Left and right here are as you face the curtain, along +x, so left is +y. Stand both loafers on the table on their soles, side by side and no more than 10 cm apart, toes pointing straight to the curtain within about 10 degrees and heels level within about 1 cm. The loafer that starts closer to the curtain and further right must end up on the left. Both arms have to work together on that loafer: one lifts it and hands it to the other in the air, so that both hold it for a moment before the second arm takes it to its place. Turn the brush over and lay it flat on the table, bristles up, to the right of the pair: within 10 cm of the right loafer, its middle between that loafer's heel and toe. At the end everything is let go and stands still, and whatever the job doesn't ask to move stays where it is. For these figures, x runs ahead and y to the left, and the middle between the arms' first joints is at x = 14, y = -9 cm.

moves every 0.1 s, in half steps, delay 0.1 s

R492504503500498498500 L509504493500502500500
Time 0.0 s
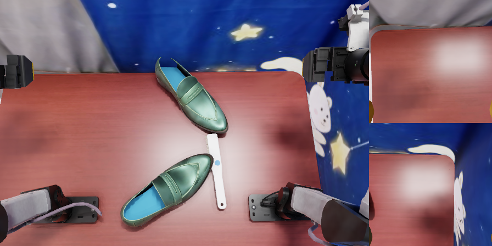C572 R574641327497589546600501504094 L398640323499589545600501500094

R486508505498496498500 L515510487498506500500
R463520511497490494494 L537518471498514500500
R442528519497486492494 L554522457500520500500
R419542527493480487490 L578532439500528500500
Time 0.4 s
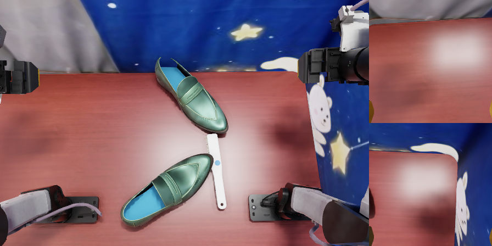C572 R570643328496590544600500509090 L402644320502591541600500496094

R411550530491480485492 L591538430500532500500
R398560535490476481488 L599546425498534500500
R392566536490476479491 L599550425498532500500
R392564536492476479489 L597554425496530500500
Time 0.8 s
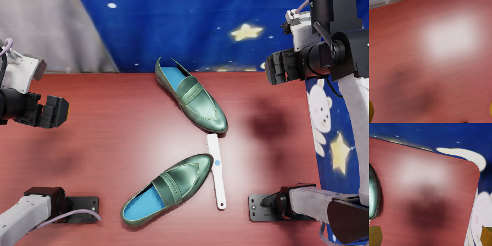C572 R555650332495592540597495524077 L416651308510592537597499477094

R396562536492478479493 L595554425496526498500
R394562536492476479488 L598558423494526497500
R388560542494474479491 L600560421494524497500
R385548547498472482489 L600560423494522497500
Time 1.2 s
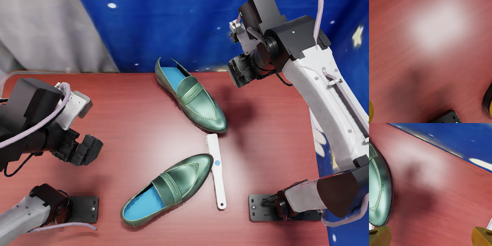C572 R534665337500596529589486543061 L436663292519594528586497449094

R385536549501472484492 L595558425494518497500
R383536551501470484488 L593556426492516497500
R377540551502468482491 L595558427492518497500
R381544545500466482489 L595562427490518499500
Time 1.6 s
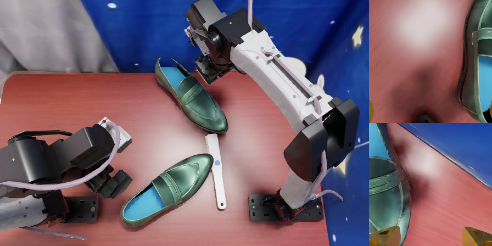C572 R514675344505597525579481558045 L454673278526594520573494432094

R386544542498466482493 L591562424490520501500
R402534537499470486492 L579552433492518501500
R412528536501472490495 L570542442494518499500
R437516526503478492500 L548530458494512499500
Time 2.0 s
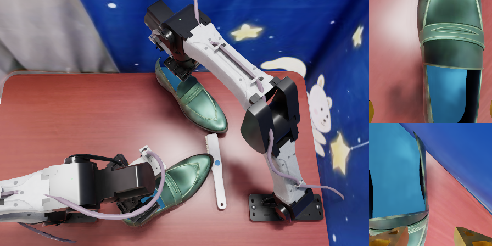C572 R497685350511597521567478571034 L469683266527595512562492422094

R454506522505484494500 L533522469494508499500
R473498514504488496500 L518512482
R481492510506492501500 L511504487
R485492507506494501500 L507502493
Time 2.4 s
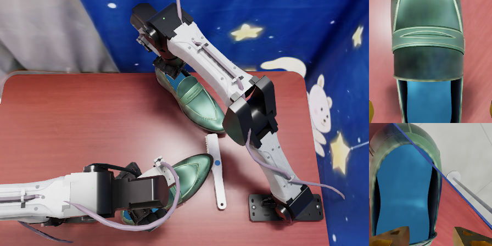C572 R491687352512597520562476575033 L474687262527596509558491419094

R487492505506494501500 L507500493
R487492505506494501500 L507500493
R487492505504494500500 L507500493
R488494503504496500500 L507500495
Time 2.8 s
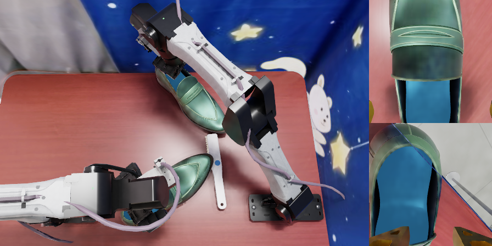C572 R490687353512597521561476575033 L474687262528596508558490419094

R492496501 L504500498
R498504500
R500504500
hold
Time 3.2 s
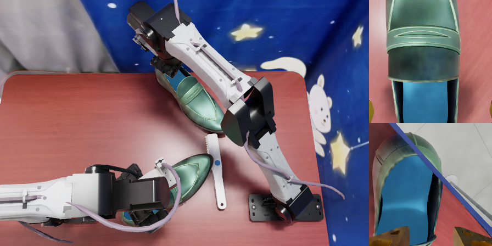C572 R489686353511597523560475576033 L475687261528596508558489419094

hold
hold
hold
R504508502 L506510503500500504500
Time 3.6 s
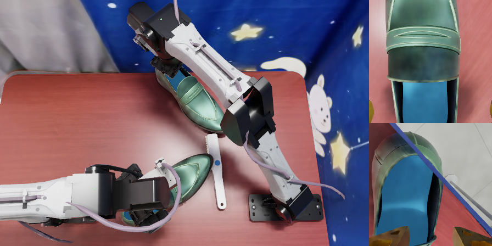C572 R489686353512597523560475576033 L475687261528596508558489419094

R506516505500500496500 L510522505499500506500
R511536509497502492500 L515542509499500514500
R519554510493504485500 L517556512498500518500
R521572512491504485500 L511566511498502524500
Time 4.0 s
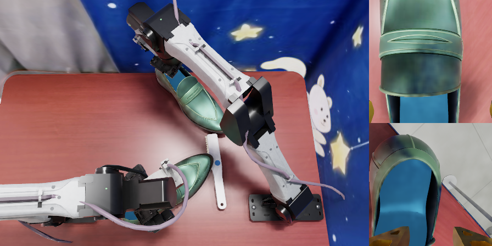C572 R489688354513596523560474576033 L477692261523597507559492419094

R523570516491506487500 L509566513498502524500
R521552514493506491500 L507556513498500520500
R523548514493506491500 L509546511499500516500
R523550512493506491500 L509528511499500510500
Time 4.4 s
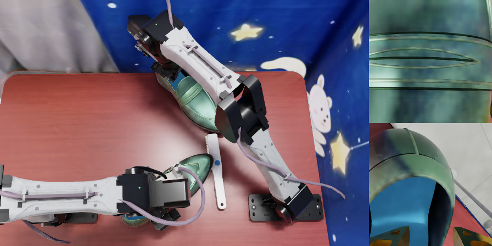C572 R490696354518596520559473576033 L477705261508600505559500419094

R521550510493506491500 L511516511499500506500
R519550510493506493500 L515500511
R519548508493506493500 L517492512
R519548508495506493500 L519488512
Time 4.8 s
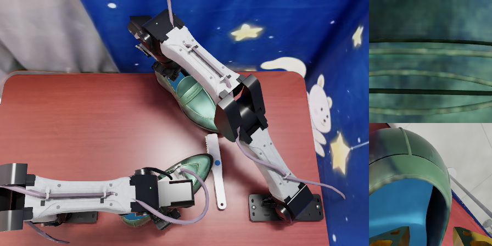C572 R490696355519596520559473576033 L476709261501600504559503419094

R519548508495506493500 L519488512
R519548508493506493467 L517488512501500494471
R520548506493506493467 L513490509500500496471
R518544500490506495489 L508494505500500498479
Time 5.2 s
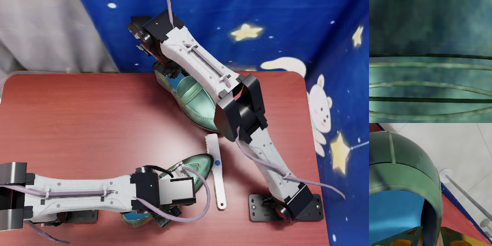C572 R491697357520596521559471576007 L477708262502600504559502419086

R513542493488504495500 L508494503500500498480
R513542493488504495500 L508494503500500498480
R511542493490502495500 L508494503
R511540493490502495498 L504496500
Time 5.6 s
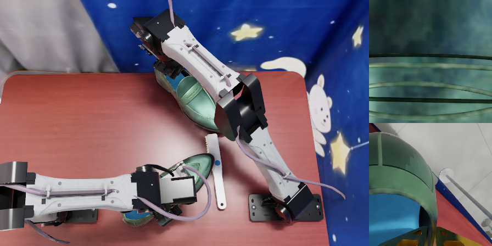C572 R491697357520596521559471575003 L478708263503600504559502419085

R513542493488502495498
R515536489488502495498 L500490500
R515532487488502495498 L500484500
R524516478488502495498 L500468500
R531500471488502495498 L500454500
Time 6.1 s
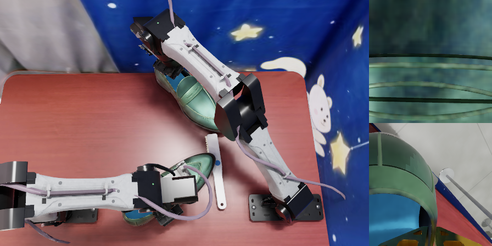C572 R491697357520596521559471575003 L478707263502600504559502419085

R548476458488500497498 L504446500
R561454451486498499498 L506440501501500492490
R579432447484494500498 L506446501501500490490
R585408454487490505498 L504454500501500492490
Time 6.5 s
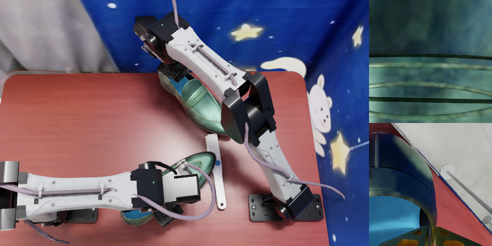C572 R496696353521596518559473576003 L478701263501600504559503419085

R588386458493486511498 L502470500501500494490
R581368467500482518498 L500478500
R569364474504482520498 L498482500
R563376474504482520498 L498482500
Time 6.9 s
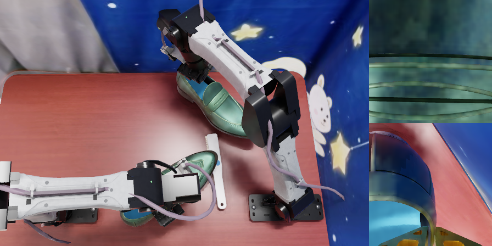C572 R510688348521597510556480580003 L479699263502600504558502419085

R545406474502484516498 L498482500
R532428477503488512498 L498482500
R516442479503490510498 L500486500
R510448481505494511498 L500492500
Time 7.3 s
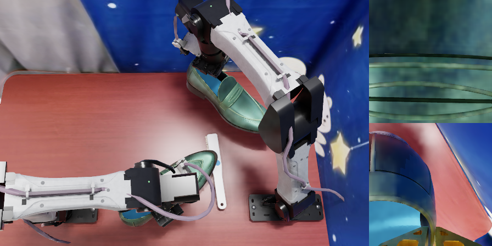C572 R516680346516598509553483583003 L478697263503600504558502419085

R510448483507496511498
R509448485507498509498
R509444487509498509498
R509444489511498511498
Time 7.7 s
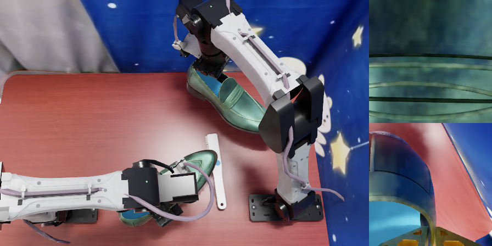C572 R516680345516598508551485585003 L478697263503600504558501419085

R509446491511500509498
R507458495509500507498
R502474496506500505498
R500492498
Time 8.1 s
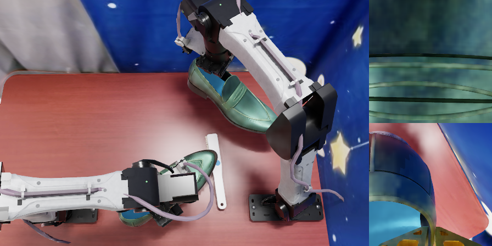C572 R517674344512598512551483584003 L478697263503600504558501419085

hold
hold
hold
L503500510500494500490
L504500518500488500490
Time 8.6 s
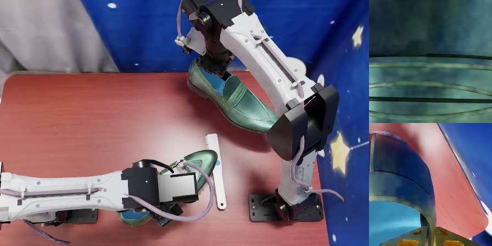C572 R517673344512599512551483584003 L478697263503600504559501419085

L510500543500472500490
L516502562500460500490
L522506586500444502490
L523516601499434506490
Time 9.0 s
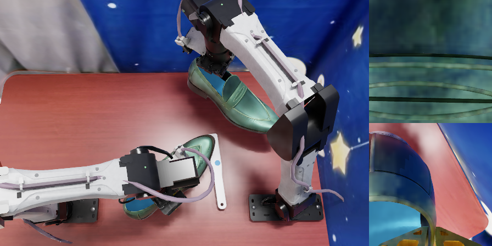C572 R517673344512599512551483584003 L480694271506600505570499429085

L524520613499426508490
L525520621499420508490
L525518617499422506490
L522520611499426506490
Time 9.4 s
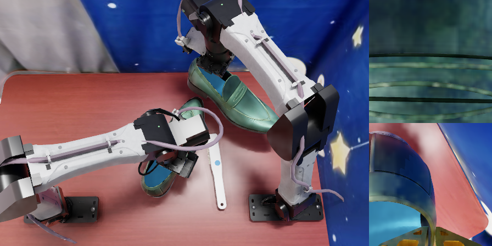C572 R517673345512598513552482584003 L485694289504600505592499460085

R499500492 L517526596501436506490
R493502489496496502498 L512534589505444507490
R487500491498496502498 L506546563505460509490
R490500501 L505556535503474508490
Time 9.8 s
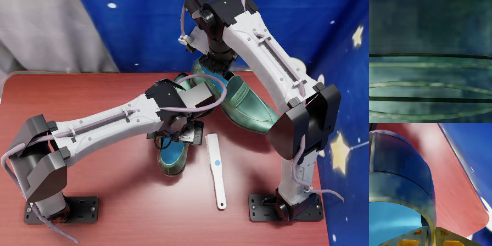C572 R519673344512599511553484583003 L489695304502600505600499491085

R496498504 L502564516501486508490
R501498506 L497566510499492508490
R502500504 L490564503499496510490
R502500504 L480568496497496512490
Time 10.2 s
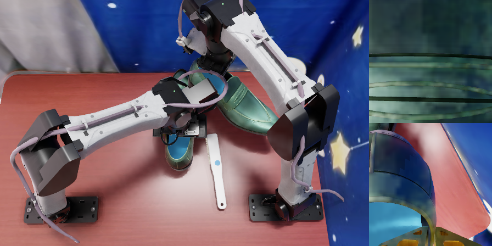C572 R518673344512599511552485584003 L492700308504600507600496498085

R504500504 L475564492495498516490
R504500504 L475560492495498516490
R502500504 L477552492497498514490
L478546494497498514490
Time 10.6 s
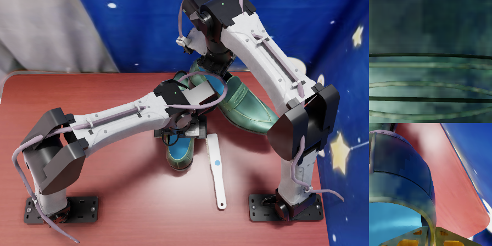C572 R518673344512599511552484584003 L492703308504600507600496498085

L477544492497498514490
L478542494497498514490
L477542492497498514490
L480536494497498512490
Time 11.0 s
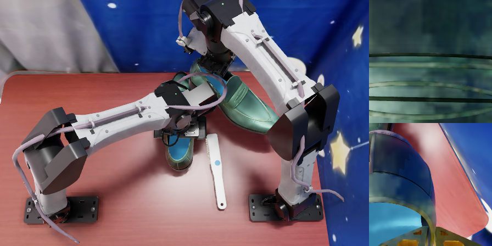C572 R518673344513598512552483584003 L491704308502600507600498499085

L486522497499498508490
L496508500
hold
hold
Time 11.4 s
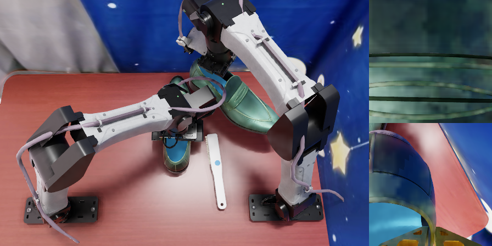C572 R518673344513598512552483584003 L489708307498600505600502500085

L500500500500500500514
L500500500500500500510
L500500500500502500508
hold
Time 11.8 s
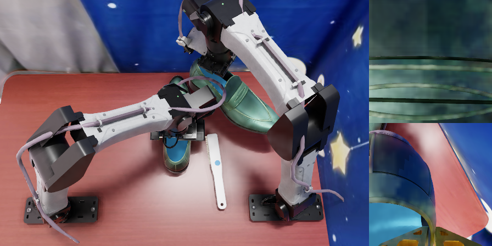C572 R518673344513598512552483584003 L489708308498600507600502500093

L500500496
L501500494
L501494494498502498500
L501488494500502496500
L501472494503502492500
L503452492505502488500
L507422493510502481500
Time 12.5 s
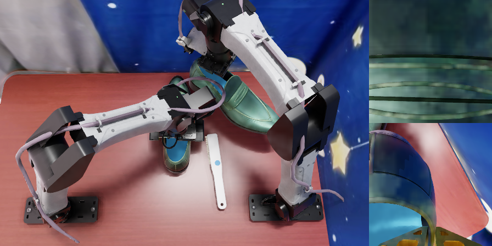C572 R518673344513598512552483584003 L488708307498600507600502500094

L507402493512502475500
L497388490517502471500
L487380485517504469500
L464382479519504474500
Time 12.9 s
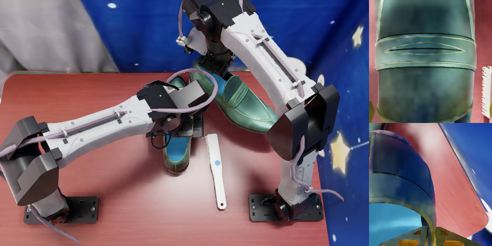C572 R518673344513598512552483584003 L488693307511598515599489500094

L446388475520504476500
R493498491500494500498 L412410470517504486500
R488494483500488498498 L386428469517502494500
R472488457501472494498 L366444473516500498500
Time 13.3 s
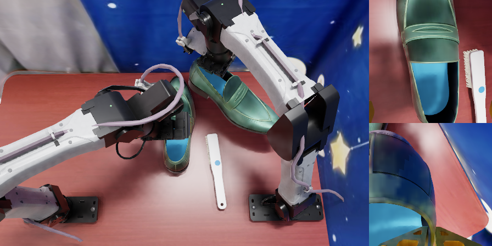C572 R517673344513598512551483584003 L479675302524594525597476497094

R462482436501456492498 L360448475518500500500
R448474407501436486498 L358450473518500502500
R442468390501424484498 L362452473518502502500
R439472382504416482498 L368456474518504504500
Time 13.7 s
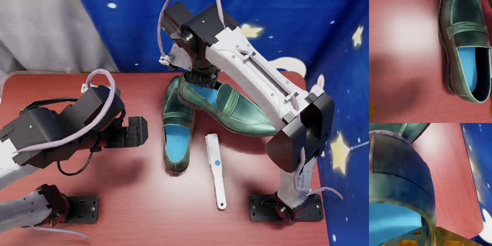C572 R507671333512598516530481593003 L455665297525591534596474498094

R441480380502414478498 L374460472516506503500
R447492383502412476498 L386462471514510503500
R446500388504412474498 L397464468510512501500
R450508395506410474498 L432468472506518501500
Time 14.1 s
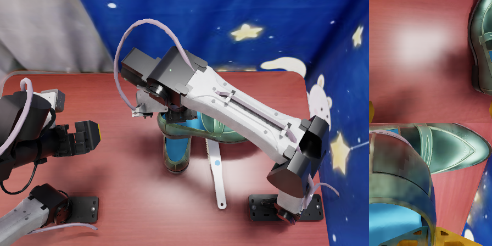C572 R492668313510597523484479596003 L430659293521588543597475504094

R451508399506410474498 L468464477506524497500
R456512408507410472498 L511468485505528494500
R454512415508410475498 L535474487501524494500
R451518425511410473498 L553482489495516493500
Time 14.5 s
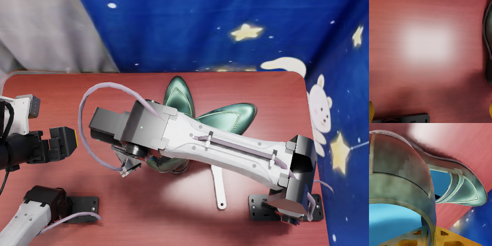C572 R482669295507596528445481581003 L422657290520589542597477503094

R446526433511408473498 L557490491489506493500
R441538444511408471498 L553496497484496495500
R438544452511406471498 L546496500484490495500
R439550462513406471498 L548492500486490495500
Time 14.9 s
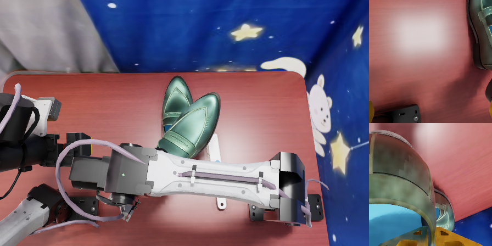C572 R471672278499595531410485542003 L432657287526591533597475494094

R441552468513406473498 L552492501488490495500
R450550481514414475498 L556490501488492495500
R459548488514422475498 L556492501486490495500
R474540496512440477498 L556492501487492493500
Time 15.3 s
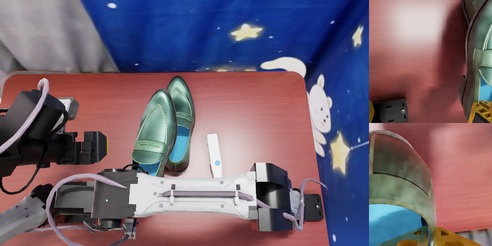C572 R461678270492595531400491500003 L439659286525594524597475497094

R486536501512456479498 L558492499487492493500
R493526505509472485498 L560490498487494493500
R495518508509482489498 L563490496487496491500
R499516510509488491498 L565492494485496491500
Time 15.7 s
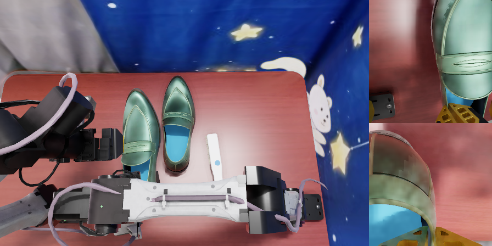C572 R459681269491594531402497480003 L447660287524596517597476502094

R499516510509492491498 L565490492485498491500
R499516510509494493498 L563490492485498491500
R499516512509496493498 L561490490485498491500
R499514512507496495498 L557490489485500491500
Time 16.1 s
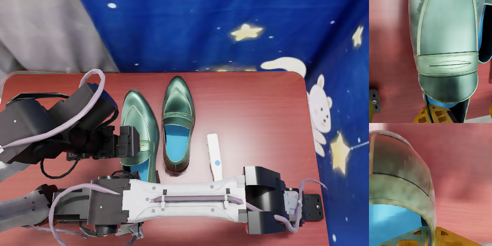C572 R458682268491594532403499477003 L455662286523597510597476505094

R499508510506498497498 L553488491487500491500
R501502508 L543486492489500491500
R501500506 L535486493493500491500
R502500504 L527484494495502491500
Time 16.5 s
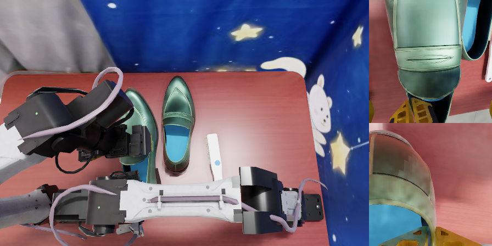C572 R458683269492594534403501476003 L460663286523597504597476507094

L523484494497502492500
L520484496499502492500
L518486496499502492500
L518486496499502492500
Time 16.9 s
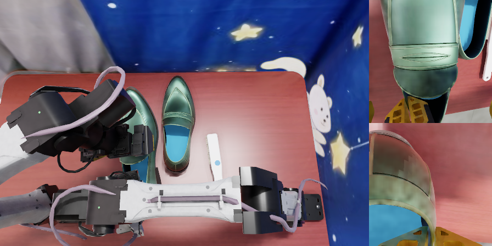C572 R458683270492594535403501476003 L462663286524597503597476508094

L516486496499502494500
L514488497
L508492497
L504498498
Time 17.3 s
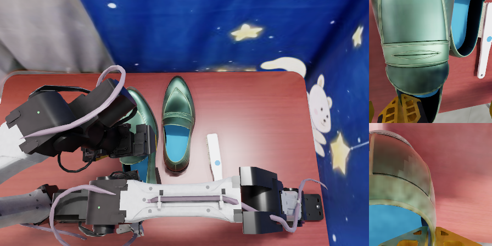C572 R458683270492594535403501476003 L463661285527596503596473508094

hold
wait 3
L498508502
L498518502500502498500
L496542504498502496500
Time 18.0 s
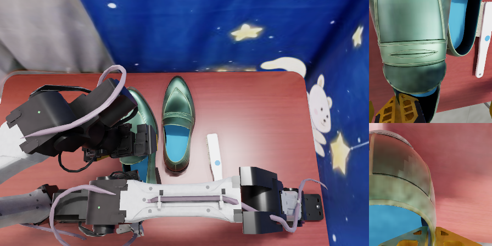C572 R458683270492594535403501476003 L464661286528596503596472508094

L488568501494502497500
L482580496490504503500
L482578496489504505500
L486570495489502509500
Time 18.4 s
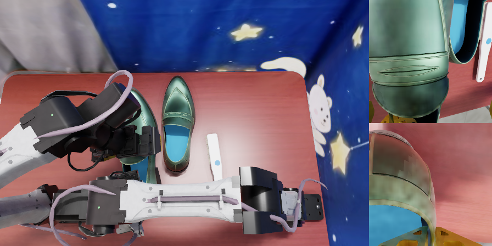C572 R458683270492594535403501476003 L466669286531595501595469507094

L487566493489502513500
L491566493488500517500
L491568491488500519500
L491564491488500519500
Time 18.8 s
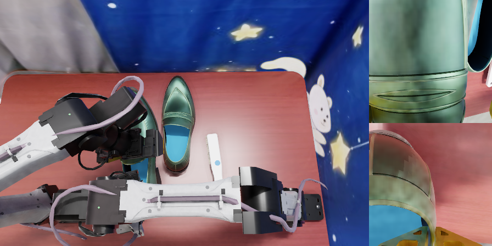C572 R458683270493594534403501476003 L466676286528596497596472507094

R498496502 L493562489490500519500
R498492504 L493552489491500515500
R498492504 L493542489493500511500
R498492502 L493530491495500508500
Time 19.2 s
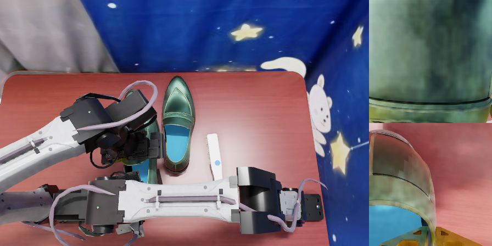C572 R459684269494594533403502476003 L466683286520598493598481508094

R498492502 L491524491495500506500
R498492504 L491522491495500506500
R498492504 L491522491
R498492502 L491522491496500504471
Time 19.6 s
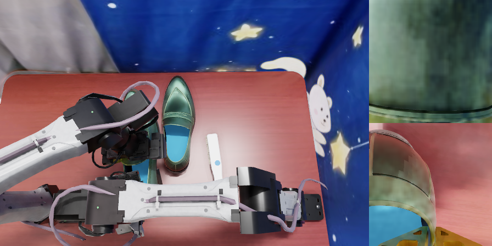C572 R459684269494594534403502476003 L467684286519598493598482509094

R498492502 L493520491496500504471
R496490502 L497514492496502502483
R496490502 L497514492496502502484
R496490502 L497512492496502502484
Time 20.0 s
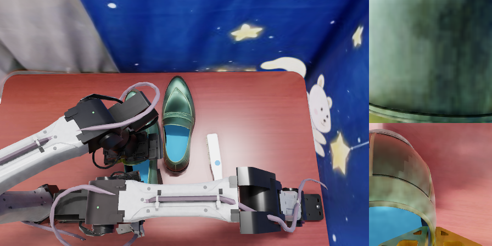C572 R459684269494594534403503476003 L466685286517598493598483509082

R498492502 L497512492496500502484
R498492502 L497512492
R498492502 L497512492
R498492502 L497512492
R498492502 L497512492
R498492502 L497512492
R498492502 L497512492
R498492502 L497512492
R498492502 L497512492
R498492502502498502526 L498506496
R498492502502498502526 L500500500
R504498496496500500516
R512530481487502489500 L500490500
R512542475483502486500 L500486502
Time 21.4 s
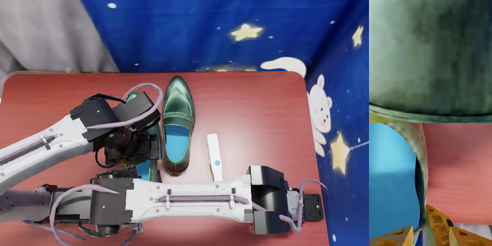C572 R457677273486590541403497474027 L466687286515598491599485509081

R511534473483502490500 L500486502
R509506465484500500500 L500486502
R510480457485498507500 L500486502
R520458458480504516500 L497490508500502498490
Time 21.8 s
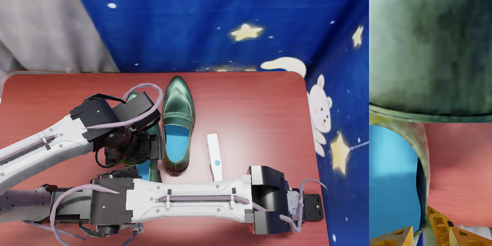C572 R457677272486591540404497474027 L466687286515598490599485509081

R528444460476512524500 L497492516498502498490
R546454480467530529500 L491500531494504501490
R555478495457544528500 L486510547489504505490
R563498510447560529506 L480522566485506507490
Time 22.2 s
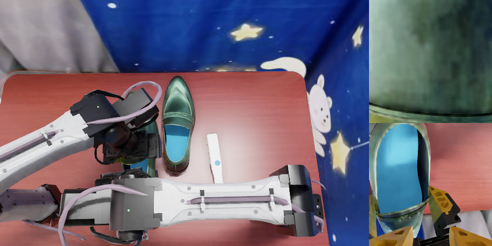C572 R461664269473589536404480480027 L464687287514598487599488510081

R566504522439572530506 L475528578483510506490
R568504520437576532505 L470528582486512505490
R563502516435574534500 L473528578488516503490
R559504512435572534500 L478520564492516499490
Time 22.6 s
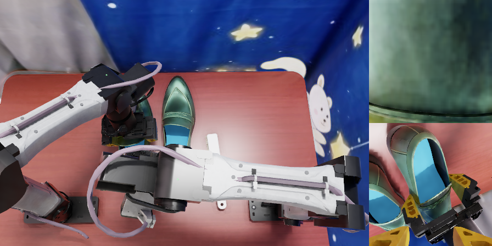C572 R472659278465589529411459518034 L460693299507597476599495510081

R557504511435572534500 L481516554496514498490
R553506509435568534505 L485508537498510498490
R550506507437564532505 L487504527498508498490
R534514497445548525500 L492500517
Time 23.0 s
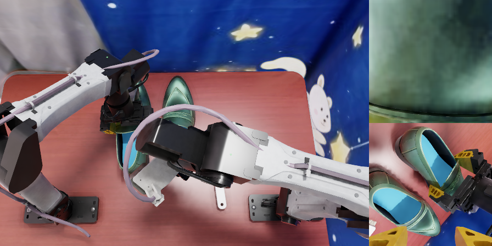C572 R482654285454586524436450558037 L457696307506596473600495506081

R521520488452534516500 L495498514
R506528480463518507500 L495498510
R498532478470508501500 L495498508
R496532476476504500500 L495498508
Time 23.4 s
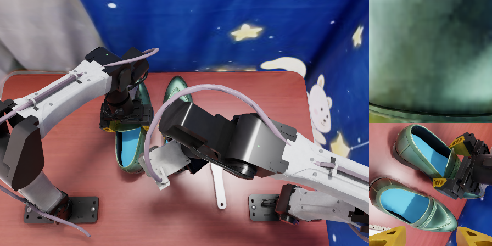C572 R486652288449583522453452574038 L457697308506596472600494503081

R498532478478502500500 L495498508
R498530480480500498500 L495498506
R498528480480500498500 L498498504
R498522482484498499500
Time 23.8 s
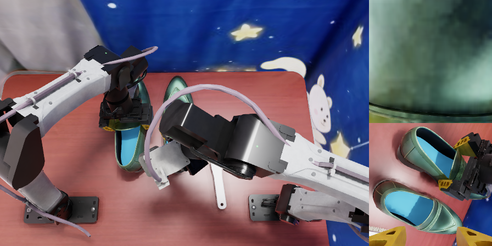C572 R486653287449584520455455577038 L456696308506596472600494504081

R497518486488498499500
R497512492492498499500
R496506496
R498504500
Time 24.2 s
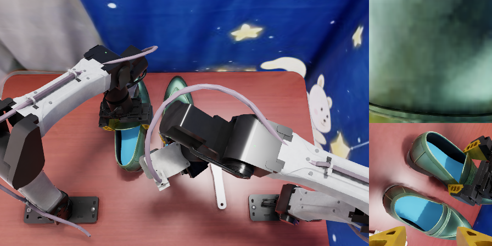C572 R486655285449585514454459579038 L456696308507596472600494503081

R498504502
R498504502
R498504502
R498504502
R500504502
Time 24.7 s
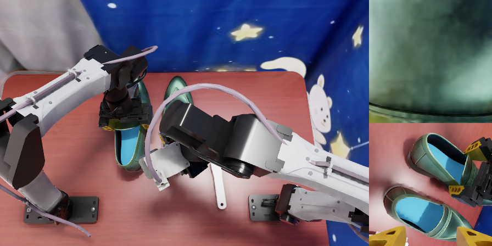C572 R486655285449585514454460579038 L456696308506596472600494503081

hold
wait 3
R497502508498506502506 L500502502
R495504512493510505506 L500504502
R492510523485522511515 L504508504500500502490
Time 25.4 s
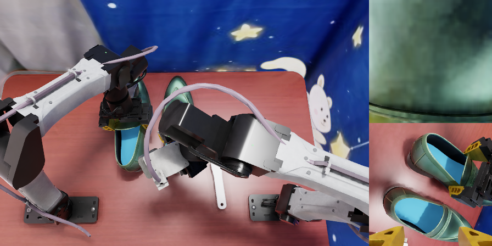C572 R485656285449585514455460580042 L456696309506596472600494503081

R489514531476530518512 L505510509
R486518543463544527517 L507518509498500504490
R485520549453552534512 L507522509495500506490
R491520553444556539510 L506528505493500505490
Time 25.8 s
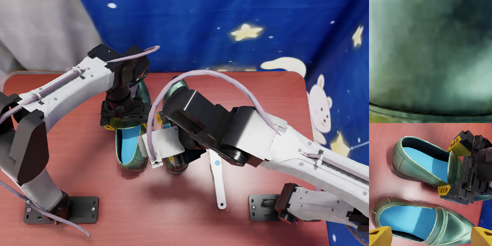C572 R483658294442580517475463590064 L457698310505595471600496503081

R495518554440558541505 L504530500493500505490
R501516550438554542500 L502526498493500505490
R503512549440552545500 L504524500495500506490
R512512547437550546500 L504520500
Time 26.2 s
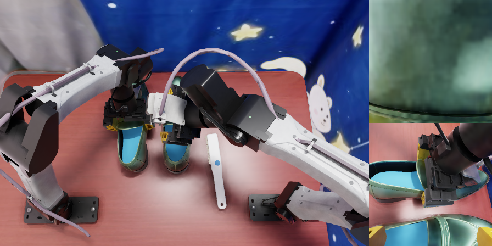C572 R482662307430569520512484598071 L457702310502594466600500503081

R516510548435548548500 L504518500
R518506540442540545500 L502516498
R517502530446532539500 L502516498
R513500513457522528500 L502516496
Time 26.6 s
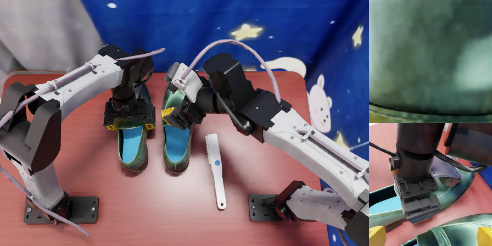C572 R485665317422557524537511592071 L457703310501594465600500503081

R507498507466514521500 L502514496
R500498498479506514500 L500514496
R498496496487502509500 L500514498
R497498494491500505500 L500514498
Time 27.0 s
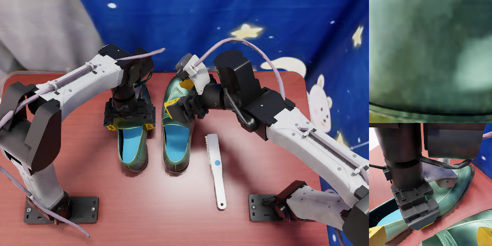C572 R488665321417551524544531584071 L457703310501594465600500504081

R498498496494500503500 L500514498
R498498496 L500512496
R498498496 L500512496
L500512496
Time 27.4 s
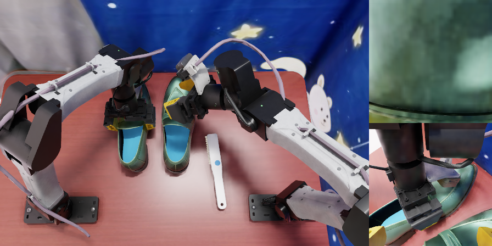C572 R487665320417551523544534583071 L457703310501594465600500504081

L500512496
L500512496
L500512496
L500512496
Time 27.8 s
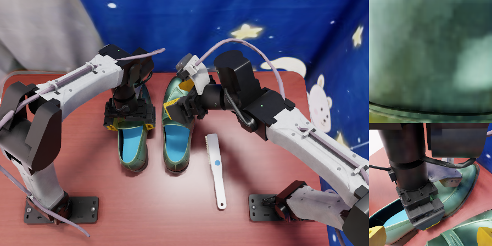C572 R487665320417550523543535583071 L457703310501594465600500504081

R508500501498502504500 L500512496498498502514
R516502501493504507500 L500512496498500502514
R534502501480508518500 L498506498498500502510
R548496499471512527500 L496494496500500500500
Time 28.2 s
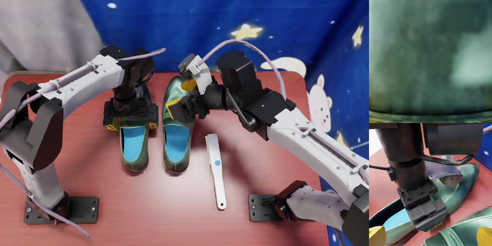C572 R489667321416550523545538581071 L457705311501594466600500504093

R565492494462518539500 L498476504507500495500
R569486488456518546500 L497462508511500493500
R580488485445520553500 L498432518519502486500
R584492484436520556500 L499404530526502478500
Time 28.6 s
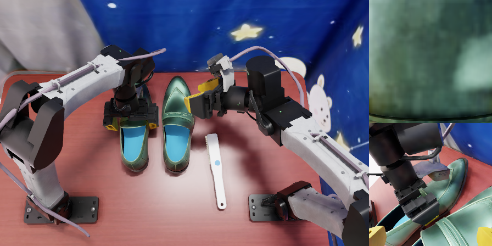C572 R501669323411537527545560566071 L457704311502594467600500504094

R586494480432520560500 L505380535533500473500
R584494480430518562500 L511370531537502469500
R580496479430516560500 L532372505533502471492
R576500479428512558500 L548378484530500475492
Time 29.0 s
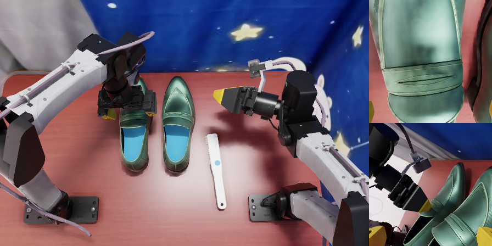C572 R518670325408517536531587539071 L459689316513598482599488504092

R564502482433510552500 L568392456524498480485
R556512485433508548500 L585404432518496484489
R539512488442504537500 L594414416513492487484
R527514490449502527500 L597418411511488491489
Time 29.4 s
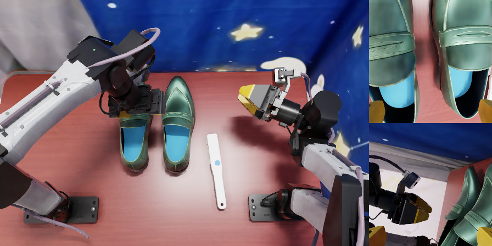C572 R530669323409502542509598516071 L471675310522597493598478500073

R511506493468498517500 L599434407511486491487
R504500496483498508500 L597446409513482491492
R500500498491498505500 L597474411513480491494
L600492415515480491500
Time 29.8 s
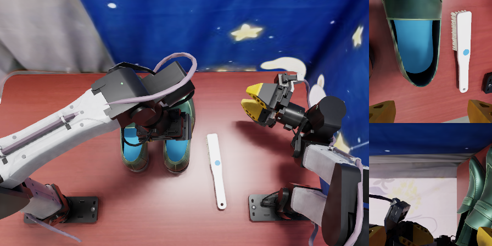C572 R532670322409500542500600499071 L489668293525597498597475500057

L596516421513480495500
L591532426512480499500
L580546437510480503500
L575550447510480503500
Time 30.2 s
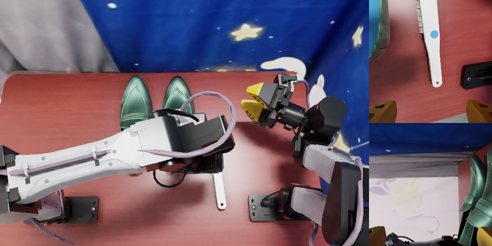C572 R532670322409500542499600498071 L506672278528596504596472502055

L557560467509484509500
L544568482509486513500
L526576498506490517500
L517578508504492518500
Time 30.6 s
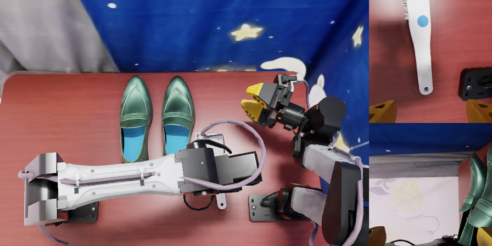C572 R532670322409500542499600498071 L516685271520598508597479507055

L511566511502496516500
L509554509503498514500
L507532509503498508500
L507518509504498504500
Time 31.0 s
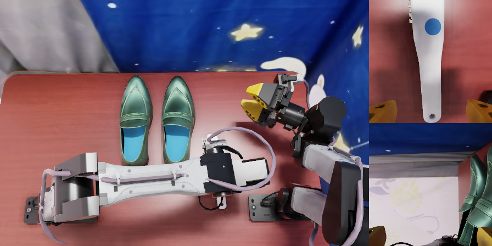C572 R532670322409500542499600498071 L517699272509599508599490510055

L505504509
L505494507
L503492506
L503492506
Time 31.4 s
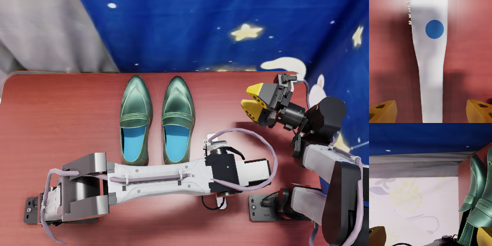C572 R532670322409500542499600498071 L518701272507599508599492511055

L503492506
L504492504
L502494504
L500496504
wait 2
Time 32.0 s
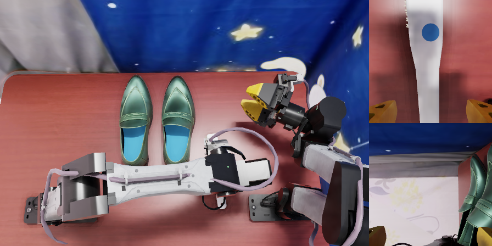C572 R532670322409500542499600498071 L518700273508599510599491511055

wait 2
L500506498498502502500
L500512500498500504500
L500528498497500508494
L500542498497500512494
L498552498497498514500
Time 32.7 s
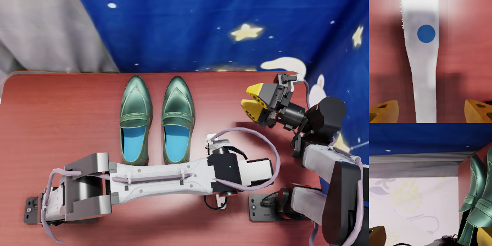C572 R532670322409500542499600498071 L519701273508599510599491511053

L498556500497498514500
L498548500497498512500
L496540502497498510500
L496528502497498508500
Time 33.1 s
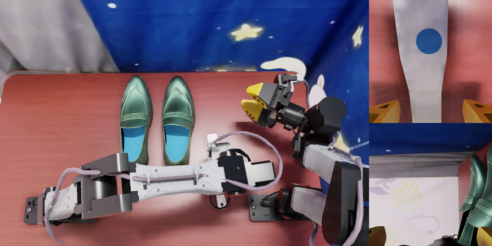C572 R532670322409500542499600498071 L519710273500600509599499511050

L498520502
L498512502
L498508502
L498506502
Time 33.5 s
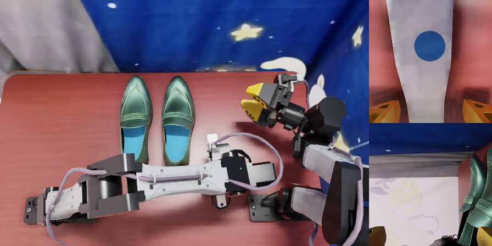C572 R532670322409500542499600498071 L519712273498600509599501511050

L498506502
L496506502498498502460
L496508502498498502460
L496506502498498502472
L496506500500498502473
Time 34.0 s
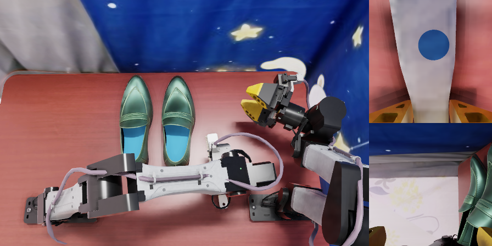C572 R532670322409500542499600498071 L519712273498600509599501511028

L496506500500498502473
L498506502500498502473
L498506500
L496506500
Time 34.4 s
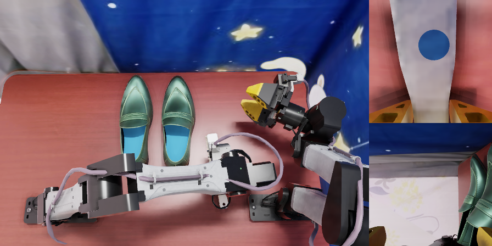C572 R532670322409500542499600498071 L519712273498600509599501511028

L496498500500500500490
L496490500500500498490
L498470500499502490490
L498448502500502482490
L493412507499506466490
L493378515499508450490
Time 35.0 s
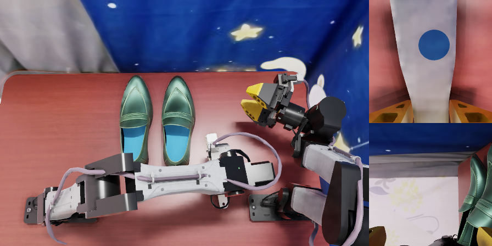C572 R532670322409500542499600498071 L519712273501600508599498512028

L493348528498514432490
L491340533499518424490
L478352544499520422490
L469368547499524422490
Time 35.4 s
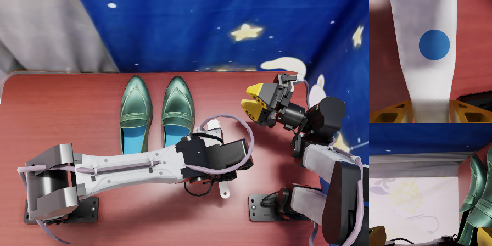C572 R532670322409500542499600498071 L519693280537593508592463511028

L465386549499526420490
L465394547500530418490
L464414539499532420490
L465432529499534422490
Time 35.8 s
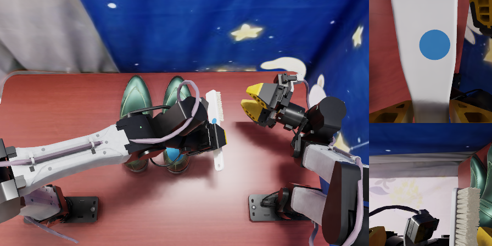C572 R532670322409500542499600498071 L515678296575566508566425507028

L464452523499534422490
L462464521497534421490
L465482511494534437490
L468512499484532456490
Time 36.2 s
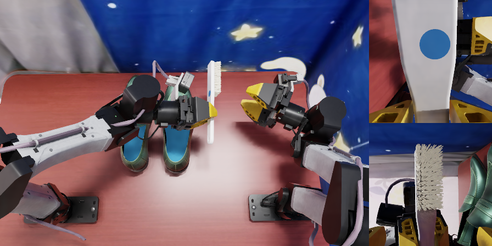C572 R532670322409500542499600498071 L511668310597522504522403496028

L475514484483528472490
L482502480486522479490
L486494477491518489490
L490494477494512495490
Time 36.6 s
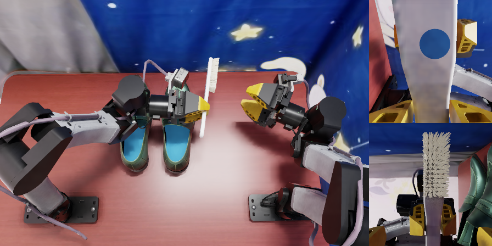C572 R532670322409500542499600498071 L509671312600504494504400500028

L492492479498508498490
L494490481502506496490
L494490483504506496490
L494490483504506496490
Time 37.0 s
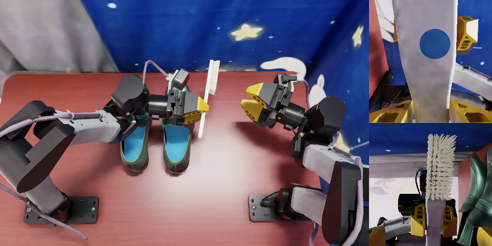C572 R532670322409500542499600498071 L508671312600503492503400504028

L495492486504504498490
L497490492
L499486494
L498484496506500497490
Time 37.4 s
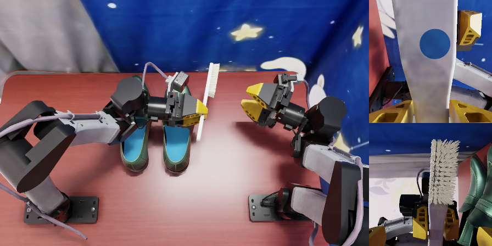C572 R532670322409500542499600498071 L508672310599503490503400504028

L498484496504500496490
L500486498
L500490498
L502494500
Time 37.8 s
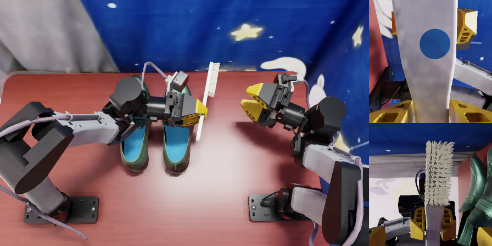C572 R532670322409500542499600498071 L508670310599502490502400503028

L502496500
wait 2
R491500505
R481500510
R460502522
R439498532
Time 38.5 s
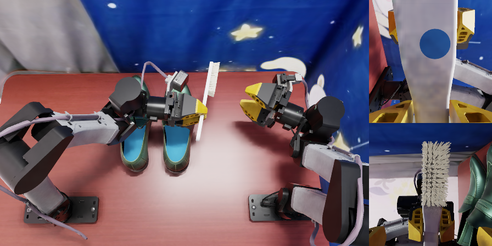C572 R530671322409500541499600498071 L508670310599502490502400502028

R429496546
R428486558502508498500
R438482558504510500500
R447482553504512500500
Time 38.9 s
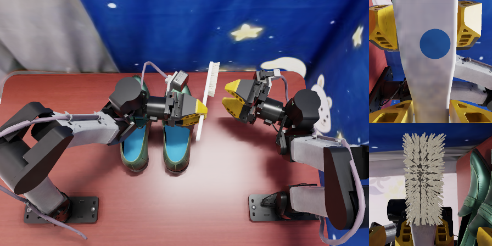C572 R520673325407502538500600495071 L508670310599502490502400502028

R462484543504510500500
R473482536504508500500
R483482527504506502500
R488484521504504502500
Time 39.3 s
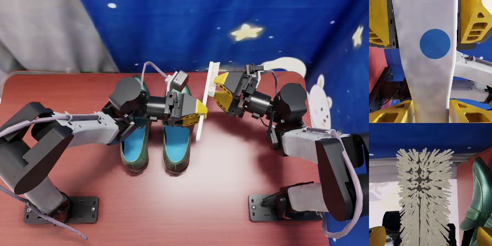C572 R513673330409502541501600495071 L508670310599502490502400502028

R491484515
R491482513
R491480511
R491482511
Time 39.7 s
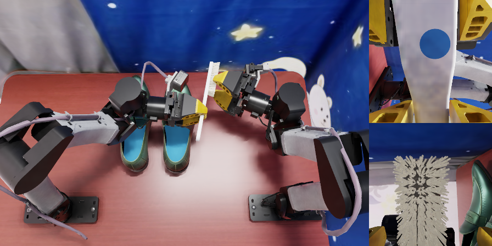C572 R513673331409502542501600495071 L508670310599502490502400502028

R493484509
R495492506
R498496502
hold
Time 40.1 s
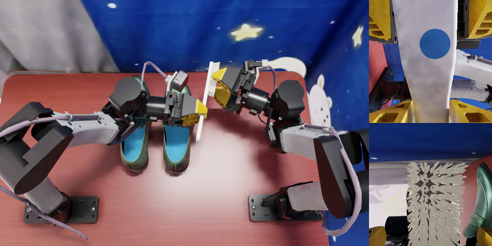C572 R512671332409501542500600497071 L508670310599502490502400502028

R500498500500500500460
R500498500500500500460
R500500500500500500460
R500500500500500500467
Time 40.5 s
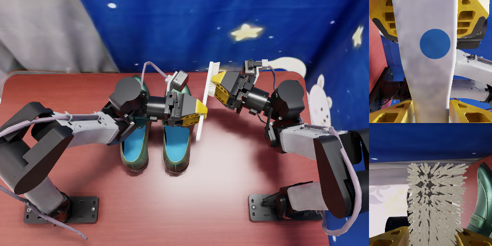C572 R512671332409501542500600497032 L508670310599502490502400502028

R500500500500500500473
R500500500500500500473
R500500500500500500473
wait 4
L500500500500500500523
L500500500500500500523
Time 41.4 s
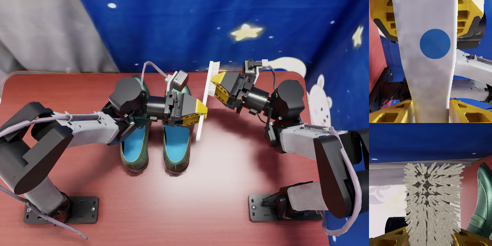C572 R512671332409501542500600497027 L508670310599501490502400502029

L500502500500500500519
L498504498
L498506498
L498506498
L490506499
L484506500
R504500496500500498490 L456506502
R509500495500500496490 L425506505
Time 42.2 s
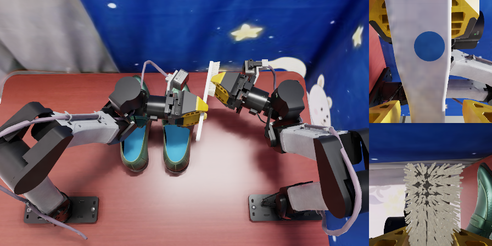C572 R512671332409501542500600497027 L508669310599501490501400501049

R513500493501498484490 L397510504
R517492492506496474490 L386512499496504504500
R515476493518492457490 L406516491496506504500
R514468497527488446490 L431514486496508504500
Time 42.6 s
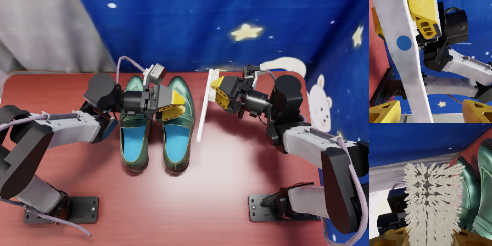C572 R513678330410518540511597480027 L492668314600500494500400499049

R508468501534484433490 L464516481494510503500
R505474513539482423490 L480518482494508503500
R503490514538478417490 L487518485494506503500
R508506517534478413490 L489518487494502503500
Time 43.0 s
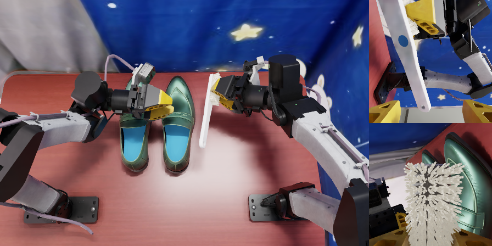C572 R514677327419550530546586479027 L487667314600500491500400499049

R516534520526480412490 L489518491494502503500
R522558518519484409490 L491518491494500503500
R527574515513486409490 L492512495
R529578515510488411490 L496508496
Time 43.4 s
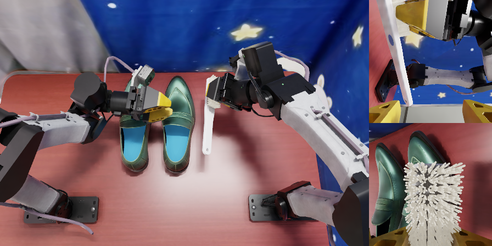C572 R514683326445580524581558491027 L486668312599501490501400500049

R531584517510490417490 L498504500
R533590517507492420490
R531590515506494434490
R527588515507496448490
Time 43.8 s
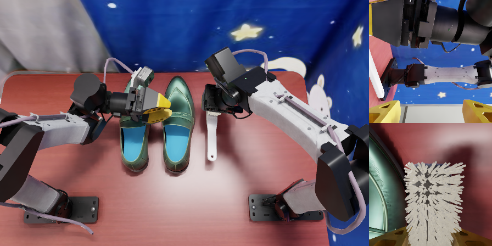C572 R515697326481596520598520499027 L486669312599501490501400501049

R523572514507498467490
R519564508504500476490
R522554496500500484490
R523552488497500488490
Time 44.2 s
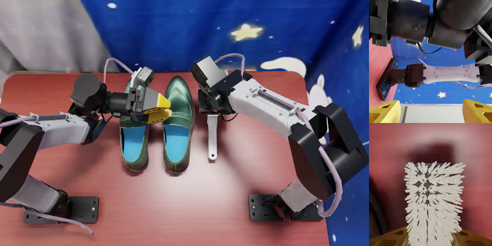C572 R516706329495597524600505501027 L485669312599501490501400502049

R521542486495500489490
R519534486495500491490
R517526486495500493490
R517522486497500494490
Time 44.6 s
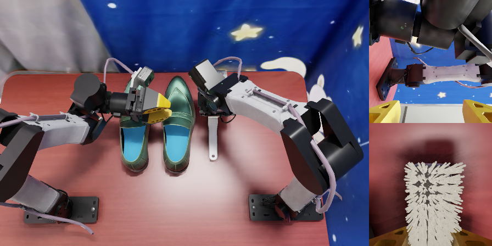C572 R516711330497597524600502501027 L485669312599501490501400502049

R518522484495500493490
R518522484495500493490
R518520484495500493490
R513516487497500494490
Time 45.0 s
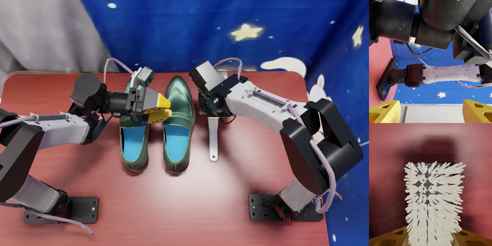C572 R517711329498597524600502501027 L485669312599501490501400502049

R513516489496500496490
R513514489494500495490
R513514487494500495490
R511514487494500497490
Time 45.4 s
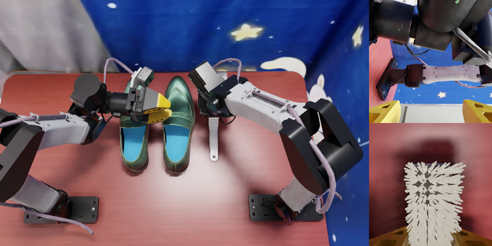C572 R517711329499597525600501501027 L485669312599501490501400502049

R511514487494500497531
R511514487494500497531
R509510491494500497524
R498496504
R495492508
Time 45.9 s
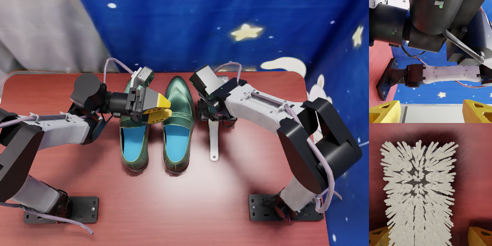C572 R519714327501598522600498501057 L485669312599501490501400502049

R493492507
R493486505504500504500
R493480505506500505500
R494466501509498509500
R494450499513498511500
R501424492520496518500
R509406487526496523500
R522394480530494525500
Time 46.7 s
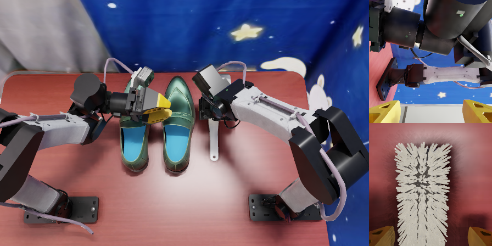C572 R519708326496596527600503502057 L485669312599501490501400502049

R530388479534494527500
R538400481530494525500
R540416482526494521500
R532444483517494514500
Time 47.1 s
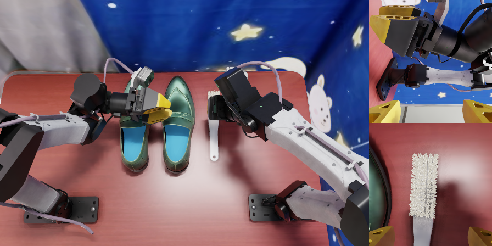C572 R523692323483589542599516506057 L485669312599501490501400502049

R524462484511494511500
R511480489505496507500
R507492491504496504500
R503496492
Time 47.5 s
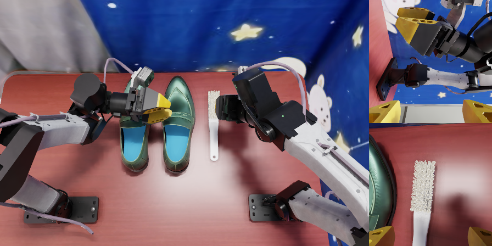C572 R527684322477585548597521509057 L485669312599501490501400502049

R505496492
R502494496
R504494496
R502496496
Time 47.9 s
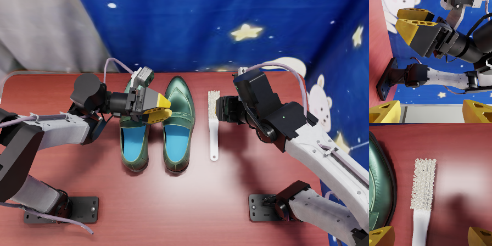C572 R527685322476585548597521510057 L485669312599501490501400502049

hold
hold
hold
hold
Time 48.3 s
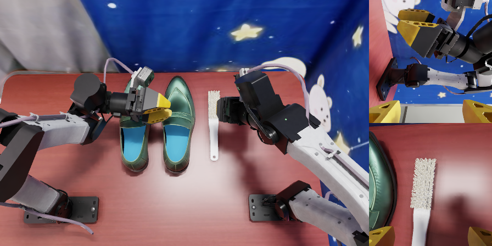C572 R528684321476584548597522510057 L485669312599501490501400502049

hold
hold
hold
hold
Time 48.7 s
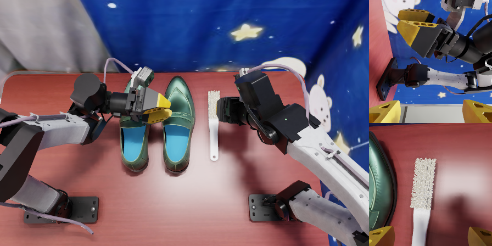C572 R528684321476584548597522510057 L485669312599501490501400502049

hold
hold
hold
hold
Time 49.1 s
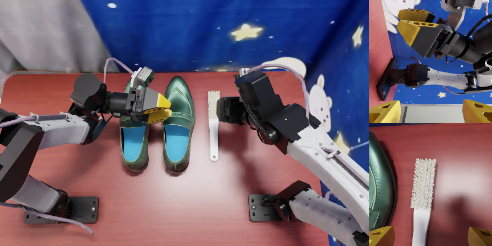C572 R527684321476584549597522510057 L485669312599501490501400502049

hold
hold
hold
hold
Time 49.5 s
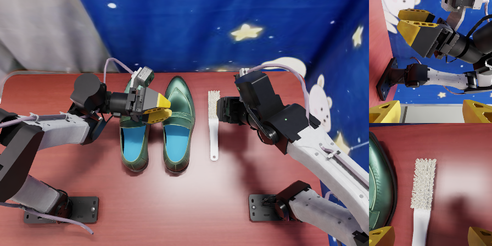C572 R527684321476584549597522510057 L485669312599501490501400502049

done
